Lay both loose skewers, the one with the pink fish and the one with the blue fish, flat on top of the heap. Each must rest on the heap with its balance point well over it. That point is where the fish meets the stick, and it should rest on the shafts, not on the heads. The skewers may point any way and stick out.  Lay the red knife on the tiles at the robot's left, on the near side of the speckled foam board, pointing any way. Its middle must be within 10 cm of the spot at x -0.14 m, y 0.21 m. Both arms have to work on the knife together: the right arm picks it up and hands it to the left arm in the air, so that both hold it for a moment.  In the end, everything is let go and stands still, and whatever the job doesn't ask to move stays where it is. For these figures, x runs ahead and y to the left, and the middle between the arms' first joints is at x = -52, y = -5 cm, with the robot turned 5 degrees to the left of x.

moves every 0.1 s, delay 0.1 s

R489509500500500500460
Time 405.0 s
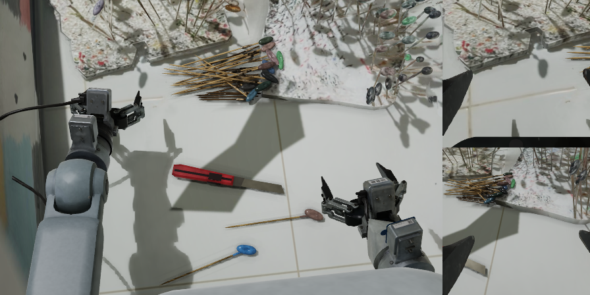C576 R560746299484559579598498522101e598668160 L448776348506559580600498494101e446703201

R478518499500500500460
R465529498498493498460
R459535498497487496460e514520526
R460534497496479493470e529518536
R462532494494473490482
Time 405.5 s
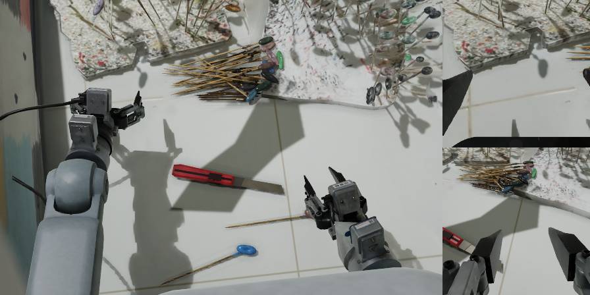C576 R543760298474563573592493539035e601674169 L448776348506559580600498494101e446703201

R466529491494471489495
R465527489494470490500
R467527483494470490500
R468524481495471489500
R469523475494471489500
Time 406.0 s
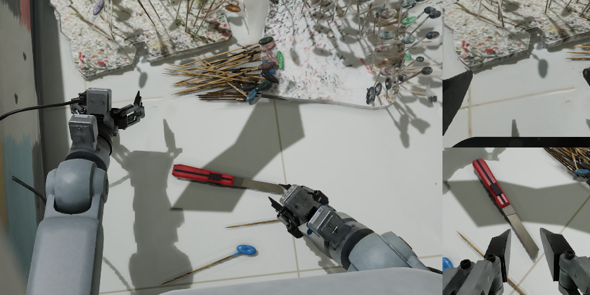C576 R528773291456576548560485578031e614680190 L448776348506559580600498494101e446703201

R470521473494471490500
R473519471494471490500
R474517468494471489500
R475517468495470489500
R475517467494470490500e482517543
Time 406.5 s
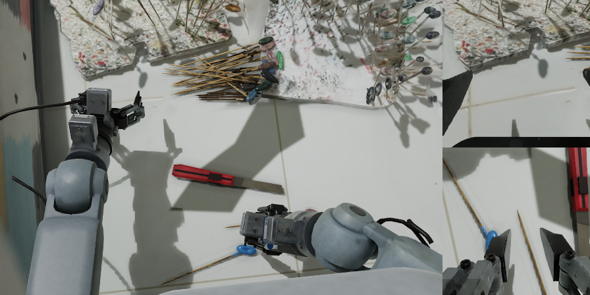C576 R513783275456588515508488599031e617686215 L448776348506559580600498494101e446703201

R475519468494471490500e472519540
R474520469494471490500
R480520478497482494500
R485519487499493497500
R495514491499498498500e487507493
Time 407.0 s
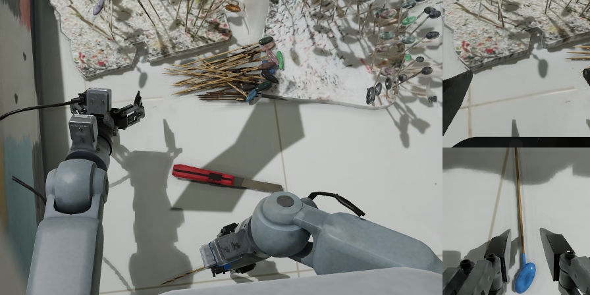C576 R502792260468594490465498594031e605694233 L448776348506559580600498494101e446703201

R497504497e493504493
hold
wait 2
R500502500
R500503501
R499505502
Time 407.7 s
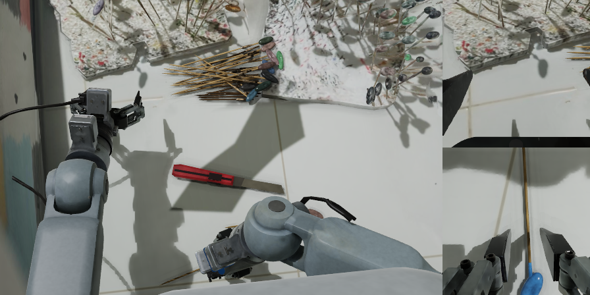C576 R501795258469595489464499593031e601696231 L448776348506559580600498494101e446703201

R499506502e493504490
R499507502e492505488
R500507500
R501508500
R500508501
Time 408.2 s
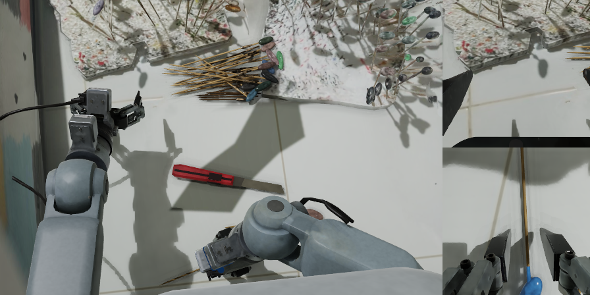C576 R500798259469595489464499593031e599697228 L448776348506559580600498494101e446703201

R499507500e493503491
R500507500e493504489
R500507498
R501508499
R500500500
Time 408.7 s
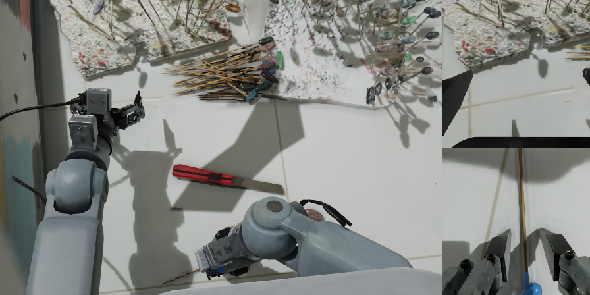C576 R499800259468594489464498593031e597698226 L448776348506559580600498494101e446703201

R500500500500500500500
R500500500
hold
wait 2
R500500500500500500470
R500501500500500500470
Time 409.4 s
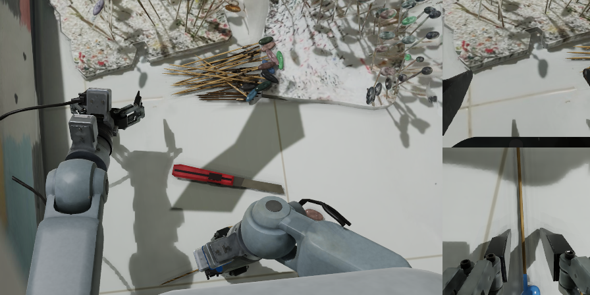C576 R499800259468594489464499593020e597698226 L448776348506559580600498494101e446703201

R500501500500500500481
hold
R500486502
R500471505
R501465528502503503498e505498498
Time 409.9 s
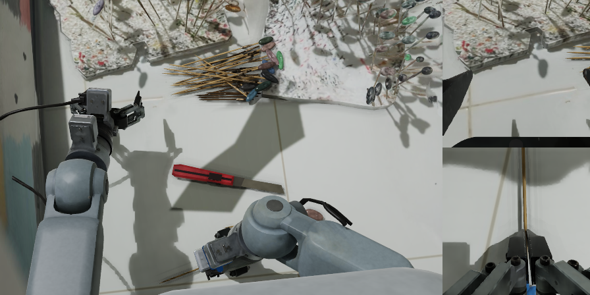C576 R500797259469594489464500593003e597698226 L448776348506559580600498494101e446703201

R503466549503506506498e503499499
R507478562503509506498
R508488565503509506498
R510494568503509506498
R510495567503509505498
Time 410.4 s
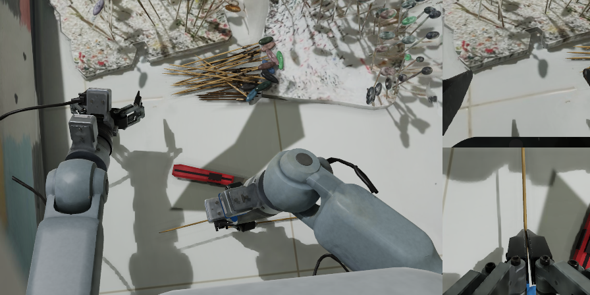C576 R502785287457590497477493597003e598697231 L448776348506559580600498494101e446703201

R509494567503509505498
R509494566503508506498
R510494566502509506498
R511495566502509505498
R509494566503509505498
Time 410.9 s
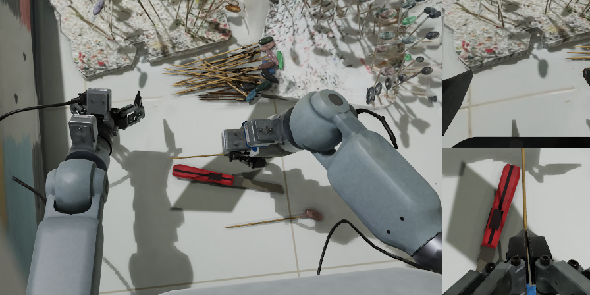C576 R505782320448585507493487599003e592697242 L448776348506559580600498494101e446703201

R510495566502509505498
R502497565502509506498
R495498566502509506498
R489501547501506504498
R489502532501505503498e487492526
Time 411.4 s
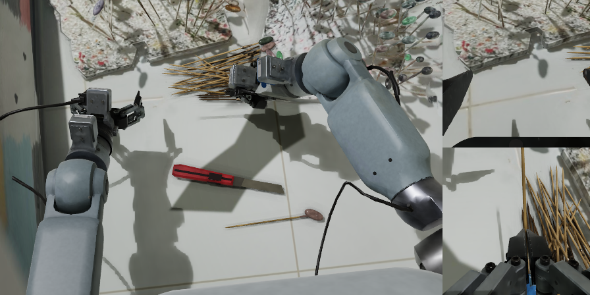C576 R504780349442580518507483598003e584695256 L448776348506559580600498494101e446703201

R493503514500503501498e496494513
R500503503
hold
hold
hold
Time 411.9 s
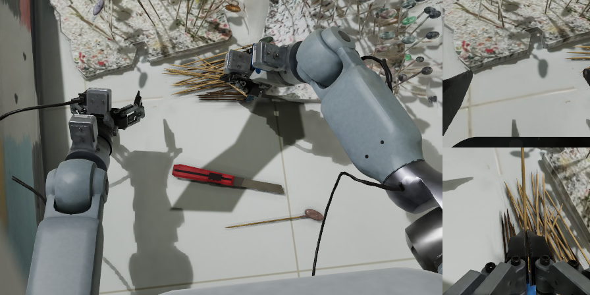C576 R502781354442579520511483598003e583692263 L448776348506559580600498494101e446703201

Re511493508
Re522486516
R503500501e525481520
R503501500e522479521
R502501500e519478522
R502501500e516476523
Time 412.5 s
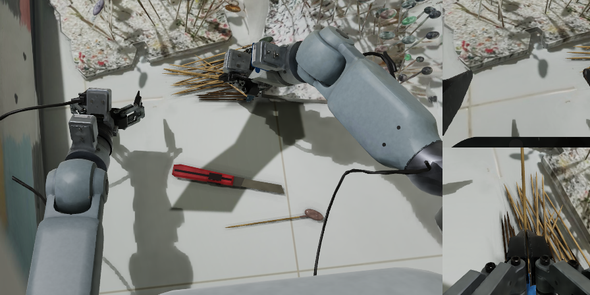C576 R501780354441578520512484598003e591684271 L448776348506559580600498494101e446703201

R502501500e513475524
R503502500e511474524
R502501500e507473525
R503501500e504472525
R504501500e501472524
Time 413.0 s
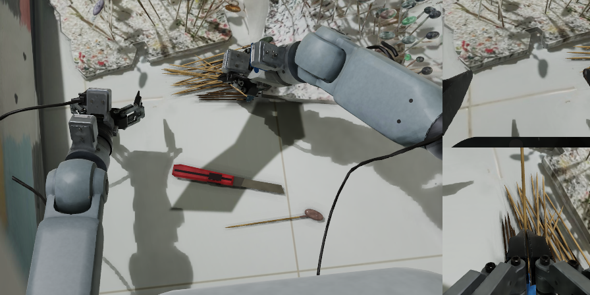C576 R501780354441578520512484598003e596673282 L448776348506559580600498494101e446703201

R503501500e498472524
R502501500e494472524
R502501500e491472523
R502501500
R503501501
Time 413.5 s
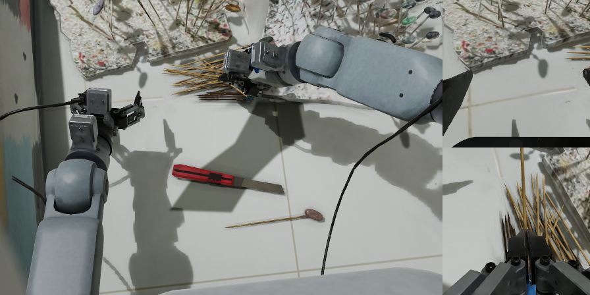C576 R501781354441578520511483598003e594660293 L448776348506559580600498494101e446703201

hold
hold
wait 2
R490501512
R482502523500500501498
R478507530
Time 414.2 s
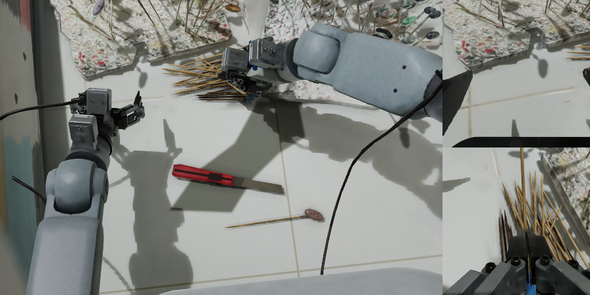C576 R499781357441579519510483598003e590660294 L448776348506559580600498494101e446703201

R483513532
R492517522
R500518515
R505515507
R503510503
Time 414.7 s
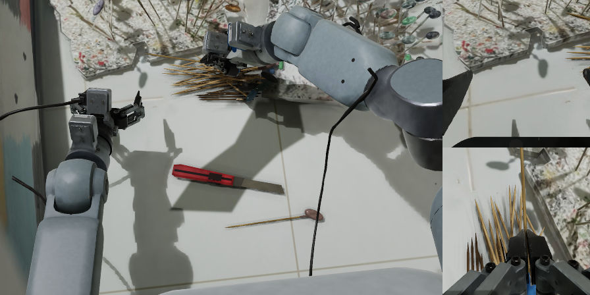C576 R491787367441578520510483598003e571666295 L448776348506559580600498494101e446703201

R502505502
R501503500
hold
R501501498
R501501498
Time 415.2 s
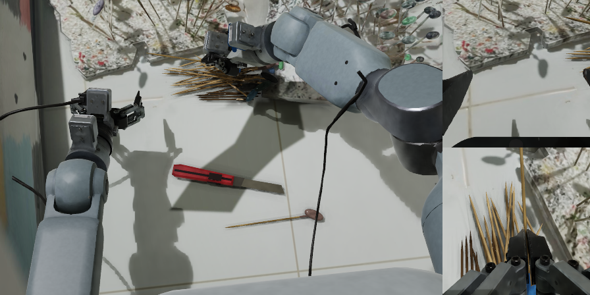C576 R491788368441578520511483598003e568668294 L448776348506559580600498494101e446703201

R501501498
hold
hold
hold
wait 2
R500499500500500500528
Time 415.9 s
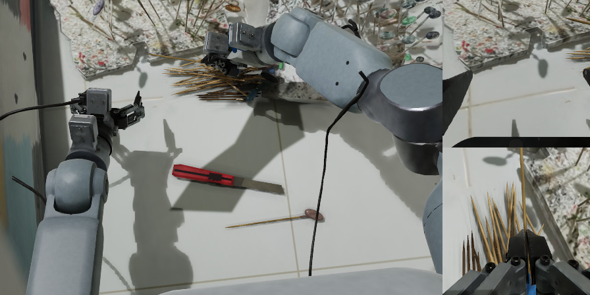C576 R491788367441578520511483598003e569668294 L448776348506559580600498494101e446703201

R500496499500500500528
R501488496500499500522
R502480494500499500506
R508483481499497496500
R512491466498495491500
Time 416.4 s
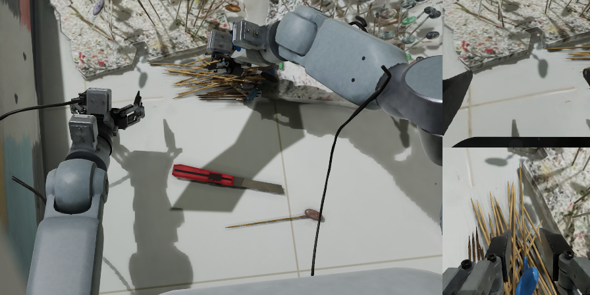C576 R496784365444580520510483598030e579663296 L448776348506559580600498494101e446703201

R517498453496494488500
R520500446495493487500
R523501445496493486500
R523501445496493486500
R523502445495493486500
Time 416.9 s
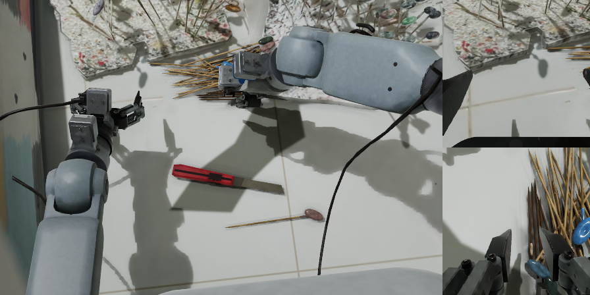C576 R508785343463592510499488599030e591654297 L448776348506559580600498494101e446703201

R525502446495493486500
R526502447496493486500
R526502447496494486500
R526503447497496492500
R526503448499498498500e521491494
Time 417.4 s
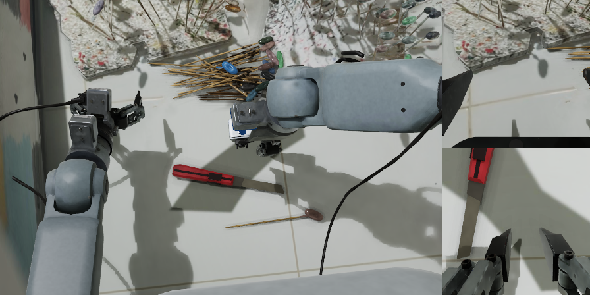C576 R524787314487599501487497599030e598648297 L448776348506559580600498494101e446703201

R530505445e524491492
R528503443
R526506446
R527510444
R519515458e504503496
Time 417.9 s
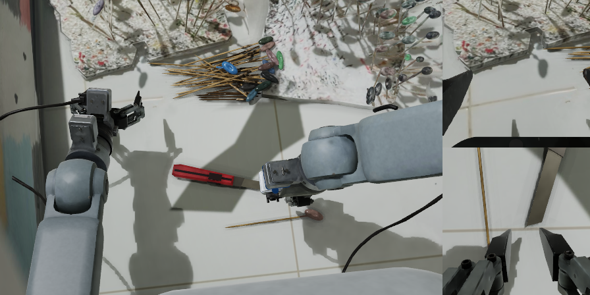C576 R538790292488599502487497599030e608647292 L448776348506559580600498494101e446703201

R511519474e492504504
R503511493
R503504499
hold
hold
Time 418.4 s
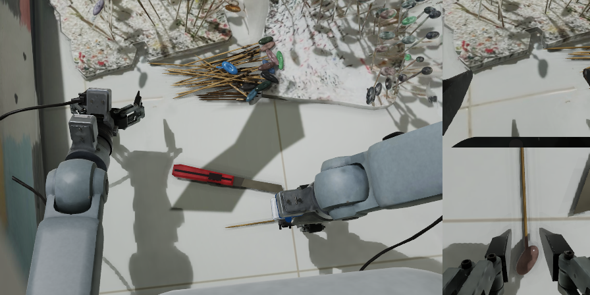C576 R543795282488599500487498599030e608649291 L448776348506559580600498494101e446703201

R500507500
R500514501
R501514500
R501510501e487501508
R501506501e487497510
R502503503
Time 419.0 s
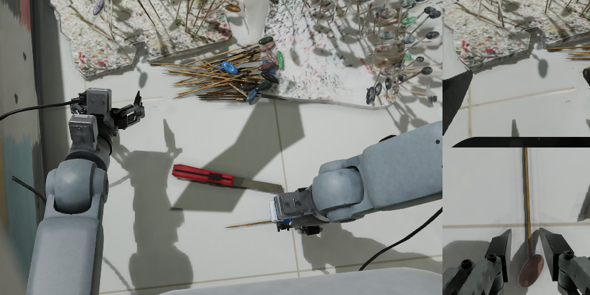C576 R542800282487599500487499599030e605651292 L448776348506559580600498494101e446703201

R502501503
hold
hold
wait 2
R500500501500499500470
R500500501500499500470
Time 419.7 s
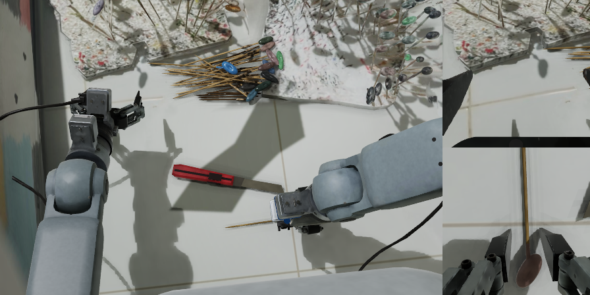C576 R543800282488599500487498599025e604650294 L448776348506559580600498494101e446703201

R500500501500500500481
hold
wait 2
R498486501
R497473503
R487468523502503504498
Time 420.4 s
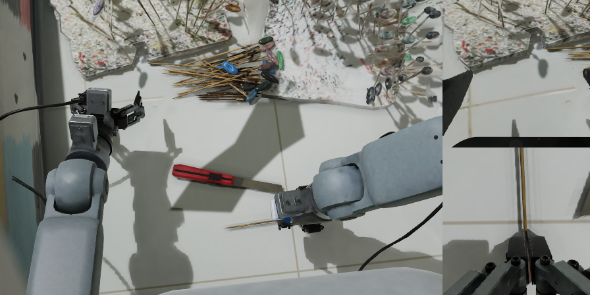C576 R543796283488599500486498599003e604648294 L448776348506559580600498494101e446703201

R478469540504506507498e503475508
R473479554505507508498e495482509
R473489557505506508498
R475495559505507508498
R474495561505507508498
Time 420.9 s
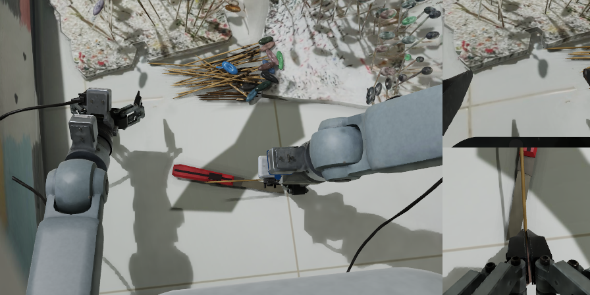C576 R531787304476597507497492600002e604641297 L448776348506559580600498494101e446703201

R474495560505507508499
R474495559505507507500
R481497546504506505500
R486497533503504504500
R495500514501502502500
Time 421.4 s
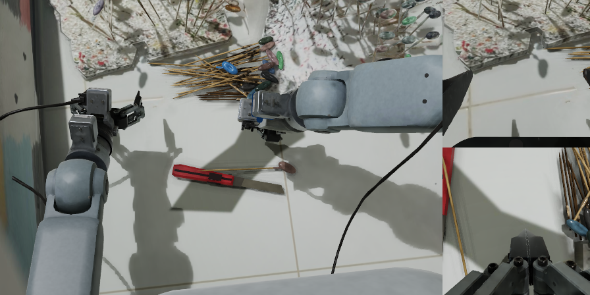C576 R518784332465592518510484598000e599643299 L448776348506559580600498494101e446703201

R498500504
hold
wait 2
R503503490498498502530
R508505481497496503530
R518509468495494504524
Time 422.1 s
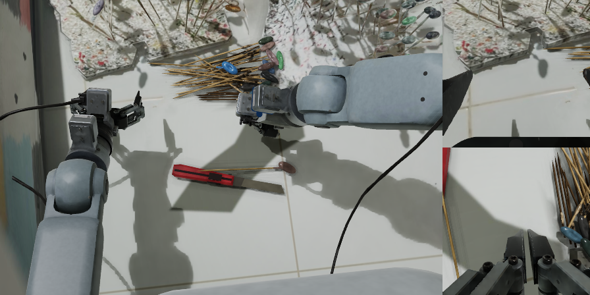C576 R517784331462591517510486598014e599644298 L448776348506559580600498494101e446703201

R521511458493492505507
R522516456492492505500
R521520458492492506500
R517521472495495503500
R514521485498498500500
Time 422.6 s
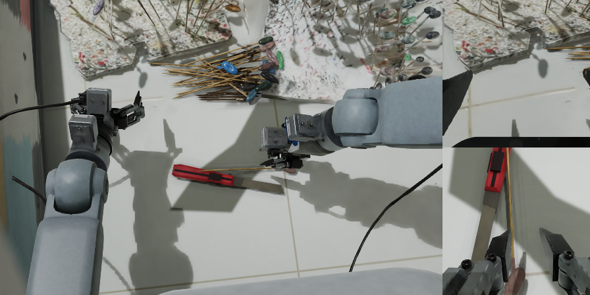C576 R527792311452588500497499600030e605647294 L448776348506559580600498494101e446703201

R504511494
R503505497
R502501500
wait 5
R500507500
R501513500500501500500
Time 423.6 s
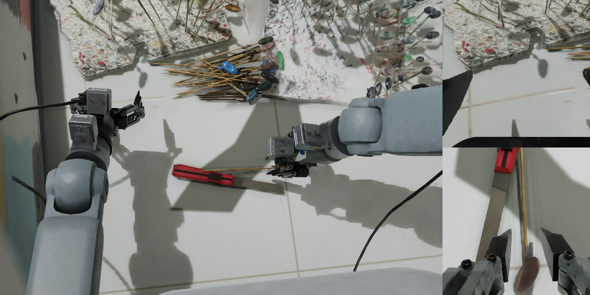C576 R527795310451587499495499600030e605650293 L448776348506559580600498494101e446703201

R501513498
R501510500
R499505502
R499503501
R498501501
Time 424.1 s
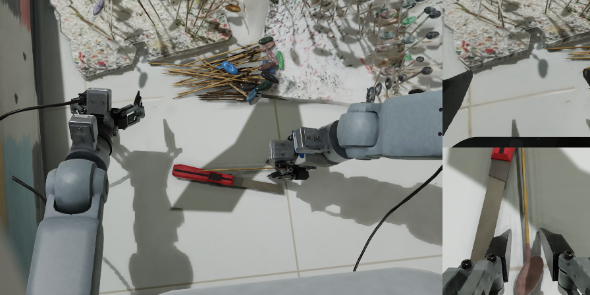C576 R528800309452588499496499600030e603653293 L448776348506559580600498494101e446703201

R498500500
hold
hold
R499500500500500500470
R499500500500500500470
R499500500500500500481
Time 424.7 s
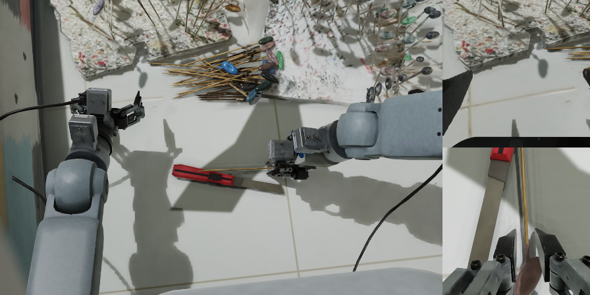C576 R528800309452588499496499600003e603652293 L448776348506559580600498494101e446703201

hold
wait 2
R499488502
R499475504
R490468522502502502498
R483468536504504503498
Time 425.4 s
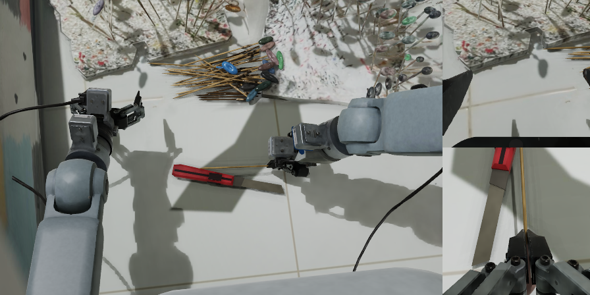C576 R527794311452588500497499600003e604650293 L448776348506559580600498494101e446703201

R477477548506506504498
R477487553507507504498
R482495542505505503498
R488497530503503502498
R496499515
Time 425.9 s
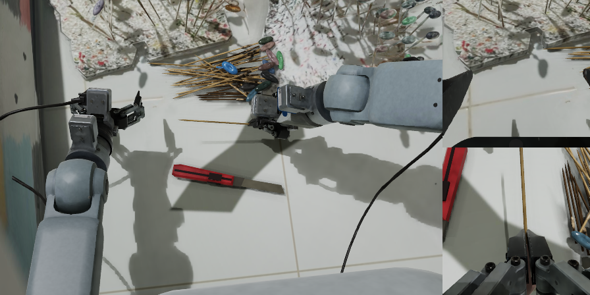C576 R516786333447584512506490599003e601648296 L448776348506559580600498494101e446703201

R499499506
hold
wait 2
R495499512502502501498
R489498525503503502498
R477496542505505504498
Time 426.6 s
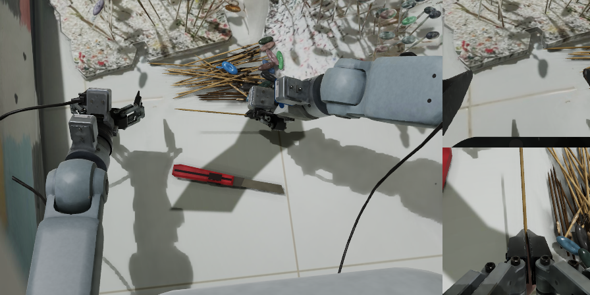C576 R515786337446583514508488599003e598649296 L448776348506559580600498494101e446703201

R470496552507506504498
R462499549505504502498
R457503543502502501498
R462508535
R473513528
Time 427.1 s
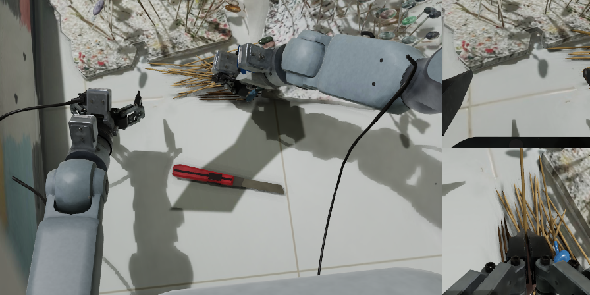C576 R495785357443579522514483598003e581657298 L448776348506559580600498494101e446703201

R488516518
R495516512
R501512507
R501508504
R502503503
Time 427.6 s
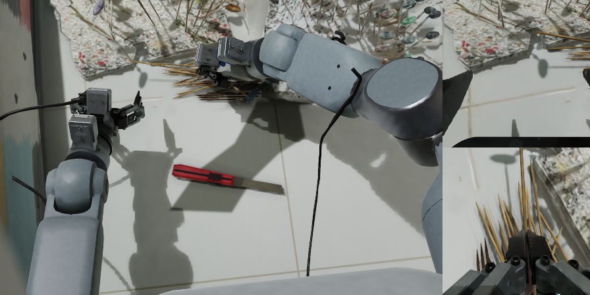C576 R488792363444579523515483597003e567665296 L448776348506559580600498494101e446703201

hold
hold
hold
R500498500500500500540
R500496499500500500540
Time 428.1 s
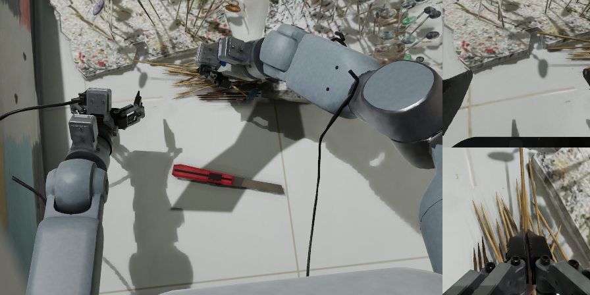C576 R489793363444579523515483597010e568665296 L448776348506559580600498494101e446703201

R501488496500500499540
R502482492499501499522
R503484477497500497510
R504491463496500496500
R505497448494500495500e532489500
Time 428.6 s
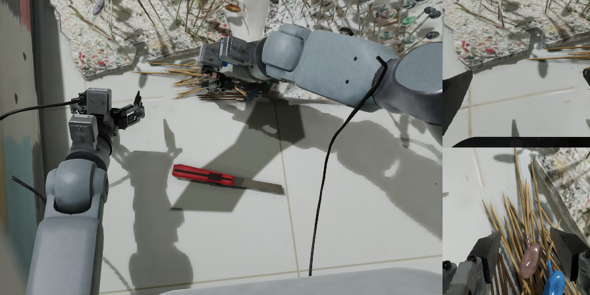C576 R492787357448582523517484597052e577658298 L448776348506559580600498494101e446703201

R508501440493501494500e531493496
R506500438493501495500
R506500437493501495500
R509500440494501494500
R510501439494501493500
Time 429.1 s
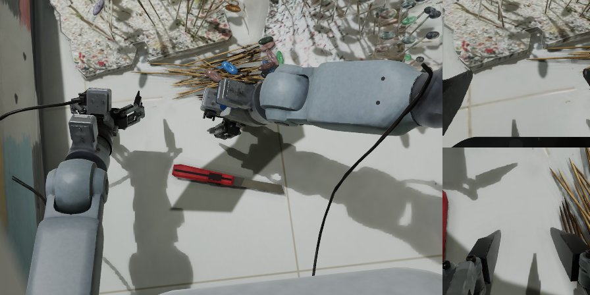C576 R499788329459590515520493598052e590655297 L448776348506559580600498494101e446703201

R510502439493501493500
R510504438493501494500
R508508452496500497500
R506510465
R505507484e498499501
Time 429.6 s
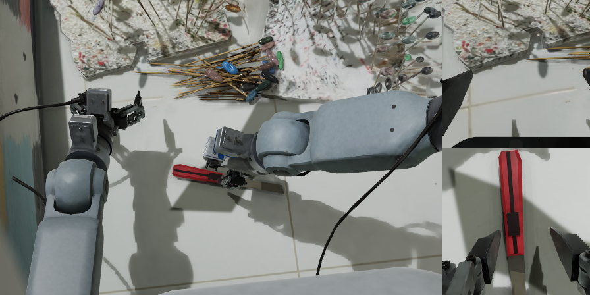C576 R503791305466594509521498598052e594656295 L448776348506559580600498494101e446703201

R502503494e496496504
hold
hold
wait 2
R502509501500499499500
R503519502
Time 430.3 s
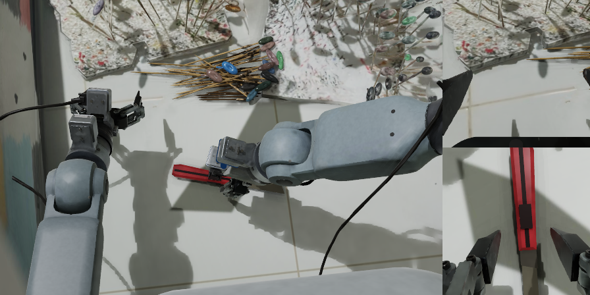C576 R504792303466594508521499598052e594656295 L448776348506559580600498494101e446703201

R504520500
R505517499
R502510499
R501507498
R500503498e496499503
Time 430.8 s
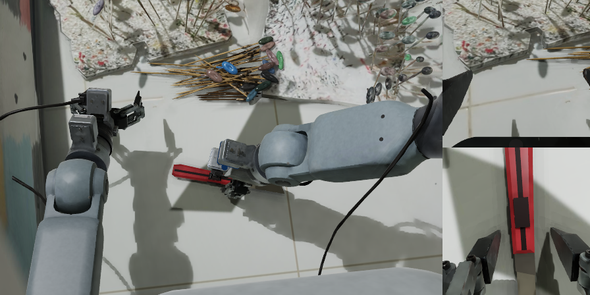C576 R505799304467594509520498598052e591659295 L448776348506559580600498494101e446703201

R501502498e496498503
hold
hold
hold
hold
R500500500500499500460 L500500500500500500460
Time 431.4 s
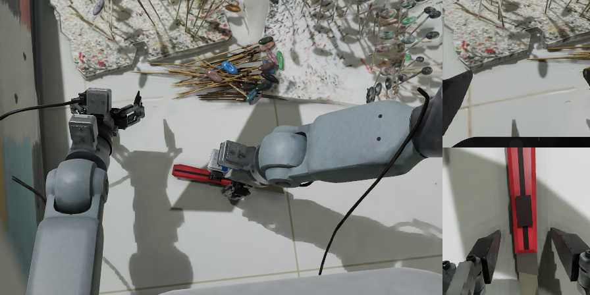C576 R505800303467594508520499598052e590659295 L448776348506559580600498494101e446703201

R500500500500499500460 L500500500500500500460
R500500500500500500460 L500500500500500500460
R500500500500500500476 L500500500500500500479
R500500500500500500476 L500500500500500500491
R500500499500500500476
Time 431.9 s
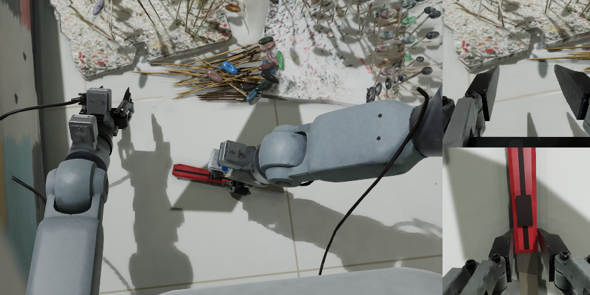C576 R505800304467594508519499598025e590658295 L448776348506559580600498494052e446703200

hold
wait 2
R501490500500496500490 L510499492
R502481502500493500490 L521497484
R506475508500483500490 L538497473498504500500
R510475510500474500490 L545495468497507501500e485492476
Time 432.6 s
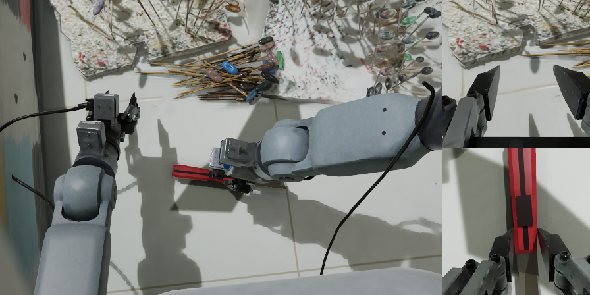C576 R505795303466594504510499599025e590654297 L453776344507560580600498493052e447702197

R515480518501472500490 L548493466497509501500e477491478
R518486523501472500490 L550493464497512502500
R522492525501472499490 L550493464497511501500
R523494527501472499490 L548493465497510501500
R523494527501472499490 L548493466497510501500e487493489
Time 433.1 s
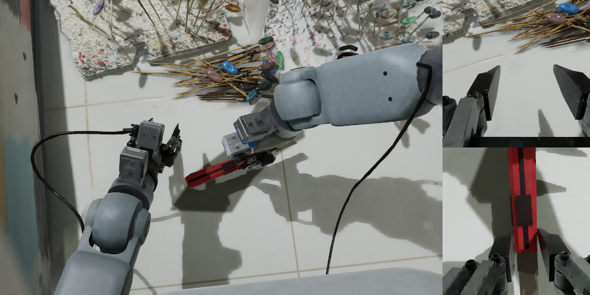C576 R512787310467593486459499591025e584641304 L477773327518565574597500477052e442699186

R524495528502472499490 L548492465497510501500e485493492
R523495528502472499490 L548493465496511501500
R522495527501472499490e487504501 L550493465496511501500
R517495523501479499490e493507499 L549497468497511502500
R510497518501487500490 L550502470497511501500
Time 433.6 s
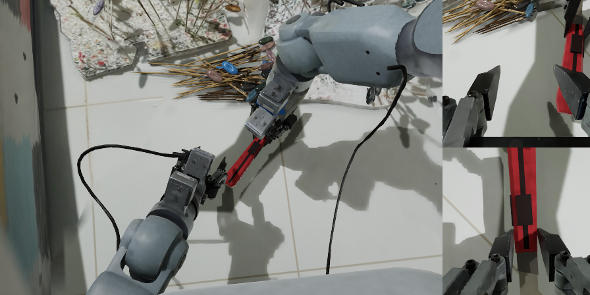C576 R524784323480594472417499556025e576639307 L504771309530571564591500458052e439697183

R503499507500493501490 L536510486497507500500e499505514
R501500503 L520517501498504500500e497507522
R501501500 L505513506
R501501499e505504498 L501506502
Re505504498
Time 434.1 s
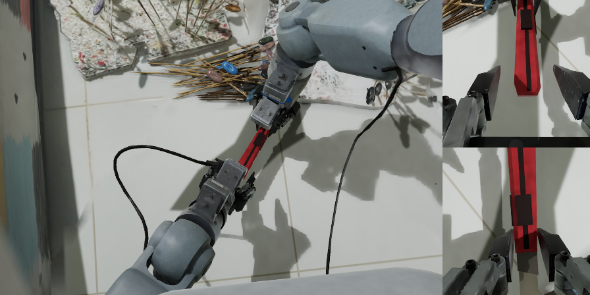C576 R525783325482594471414499550025e575640307 L514776306534573560587499451052e439698187

hold
hold
hold
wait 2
L503508500
L505518501
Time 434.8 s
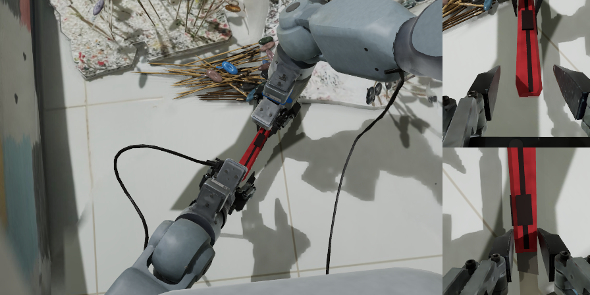C576 R525783324481594471414498551025e576641306 L515776306534572560587499451052e439698188

L504519501
L501514502
L501508502e493501511
L500505501e490500511
L499503500
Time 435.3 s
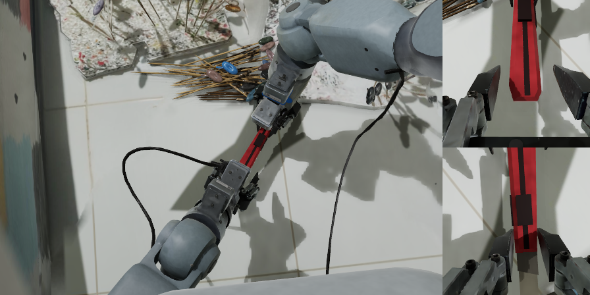C576 R525783324481594471414498551025e576641306 L516782307534572560587499451052e440699191

hold
hold
hold
L499500500500500501460
L499500500500500501460
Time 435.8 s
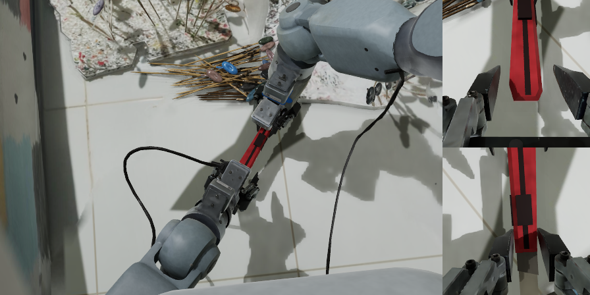C576 R525783324481594471414498551025e576641306 L516783307534573560587499451047e439699192

L500500500500500500460
L500500500501500500473
L500499501501500500473
L500499500500500500473
hold
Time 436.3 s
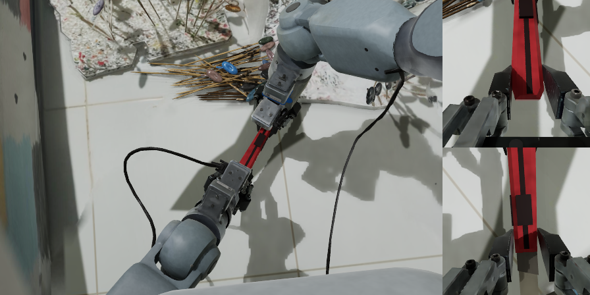C576 R525783324481594471414499551025e576640306 L516783307534573560587499451028e439699192

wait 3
R500499500500500500540 L499500500
R500498500500500500540 L498500500
R500492501500500500540 L495501500500498500490
R501487504500500500521 L493501499500496500490
R502479506500500500507e515488500 L487502498500494500490e494497496
R502472505e519484500 L483502497500493500490e491496495
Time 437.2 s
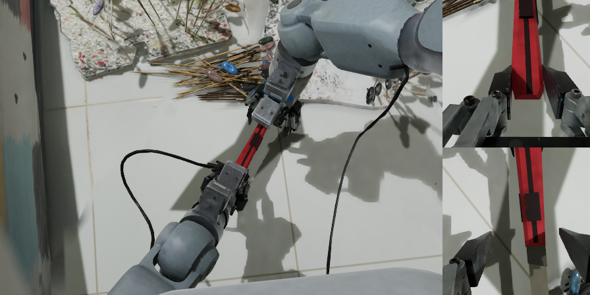C576 R525780324481594470414499551069e577638307 L513783307531573561589500455028e439699190

R499475504 L470504496500490500490
R498482503 L459505493500485500490
R500500500 L500500500500500500490
R500500500 L500500500500500500490
L498490511503496498490
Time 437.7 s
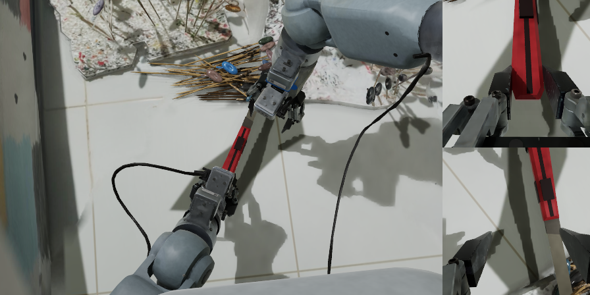C576 R525773326481594470414498551069e582634307 L509783306526572564593499463028e438698187

R500498500 L488502500500496500490
R501499502 L500501498
R501499502
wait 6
L487501506500494500490
L473502512500487500490
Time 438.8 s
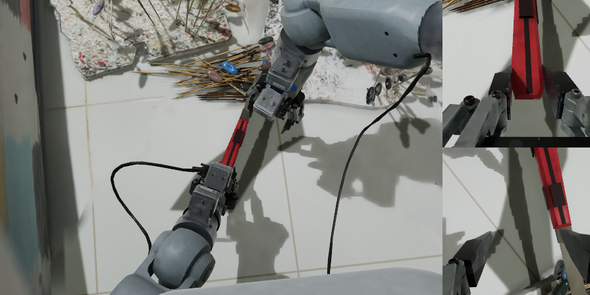C576 R525772325481594470414499551069e582633307 L505782309523571567595498469028e440698186

L455504512499479501490
L443507510499473500490
L439510500499472500490e512499490
L438512490498472500490e507498492
L440514486498473501490
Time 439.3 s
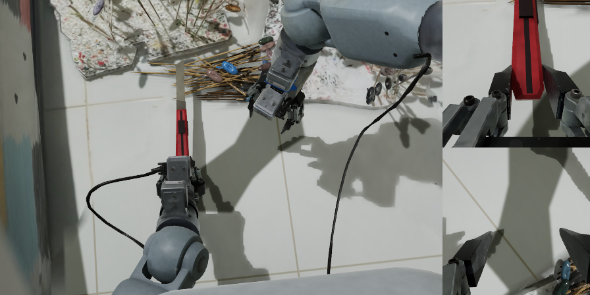C576 R525772326481594470414499551069e582633307 L480785311495572570600498510028e447698183

L441516487499472501490
L455522489499478500490e505503506
L468527491499485500490e493505514
L483523498500495501490
L493519500
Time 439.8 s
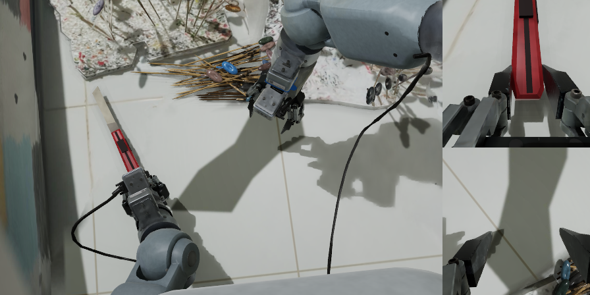C576 R525772326481594470414499551069e582633307 L456795306469572562588498547028e450699183

L496513500
L497508500e483502513
L499503501e483501511
L500500503
L502500502
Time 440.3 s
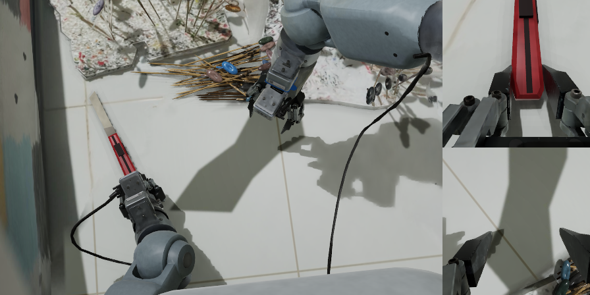C576 R525772326481594470414499551069e582633307 L455799305469572562589499546028e446699187

hold
hold
hold
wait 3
L500500499500500500527
L500500498500500500527
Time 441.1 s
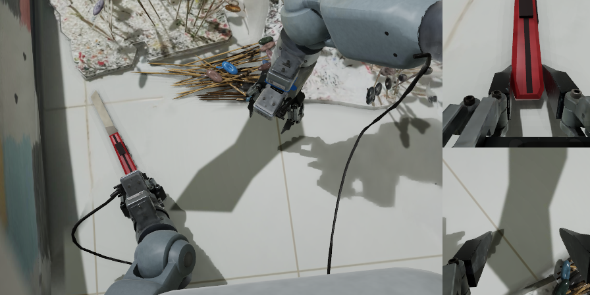C576 R525772326481594470414499551069e582633307 L455799305469572562589499546029e446699187

L500498498500500500524
L500496498500500500508e486499505
L499485498502495502500e492500505
L499474502505490505500
L506475502506490503500
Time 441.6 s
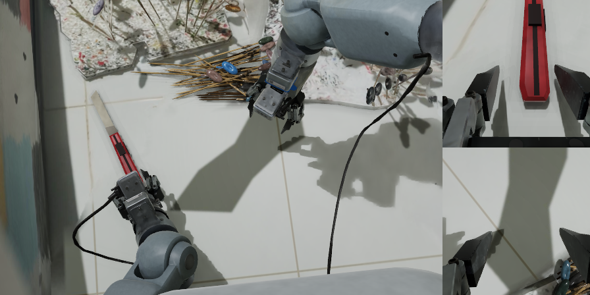C576 R525772326481594470414499551069e582633307 L453795305463570561586500551054e443699188

L504482499505491503500
L500492497502495502500e498501506
L502499498e492501507
L498499501
hold
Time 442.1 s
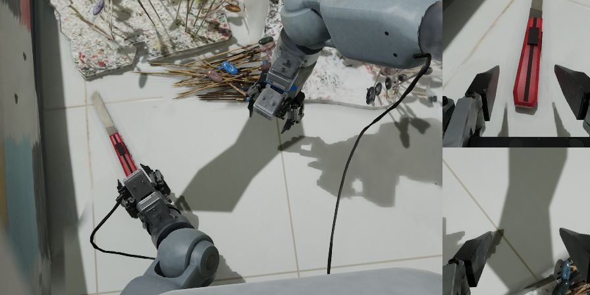C576 R525772326481594470414499551069e582633307 L454788305455565561580500559054e447700189

hold
hold
hold
hold
hold
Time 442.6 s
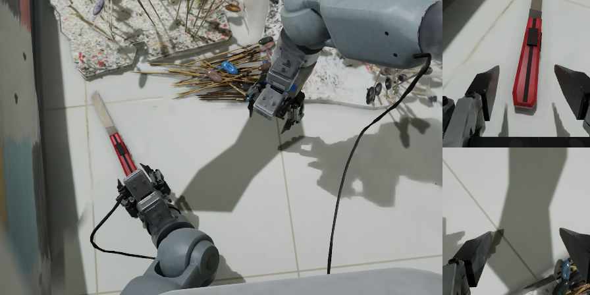C576 R525772326481594470414499551069e582633307 L454788305455565561580500559054e446700189

hold
hold
hold
hold
hold
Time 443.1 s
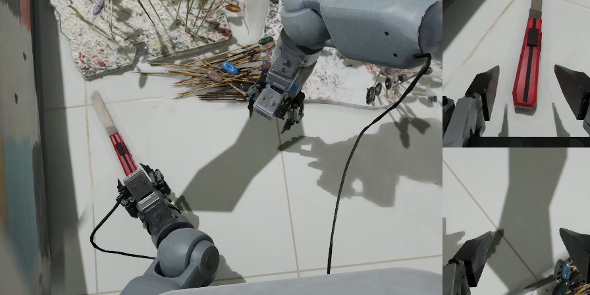C576 R525772326481594470414499551069e582633307 L454788305455565561580500559054e446700189

hold
hold
hold
hold
hold
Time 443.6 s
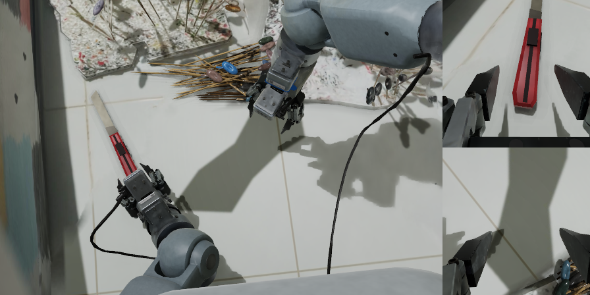C576 R525772326481594470414499551069e582633307 L454788305455565561580500559054e446700189

done
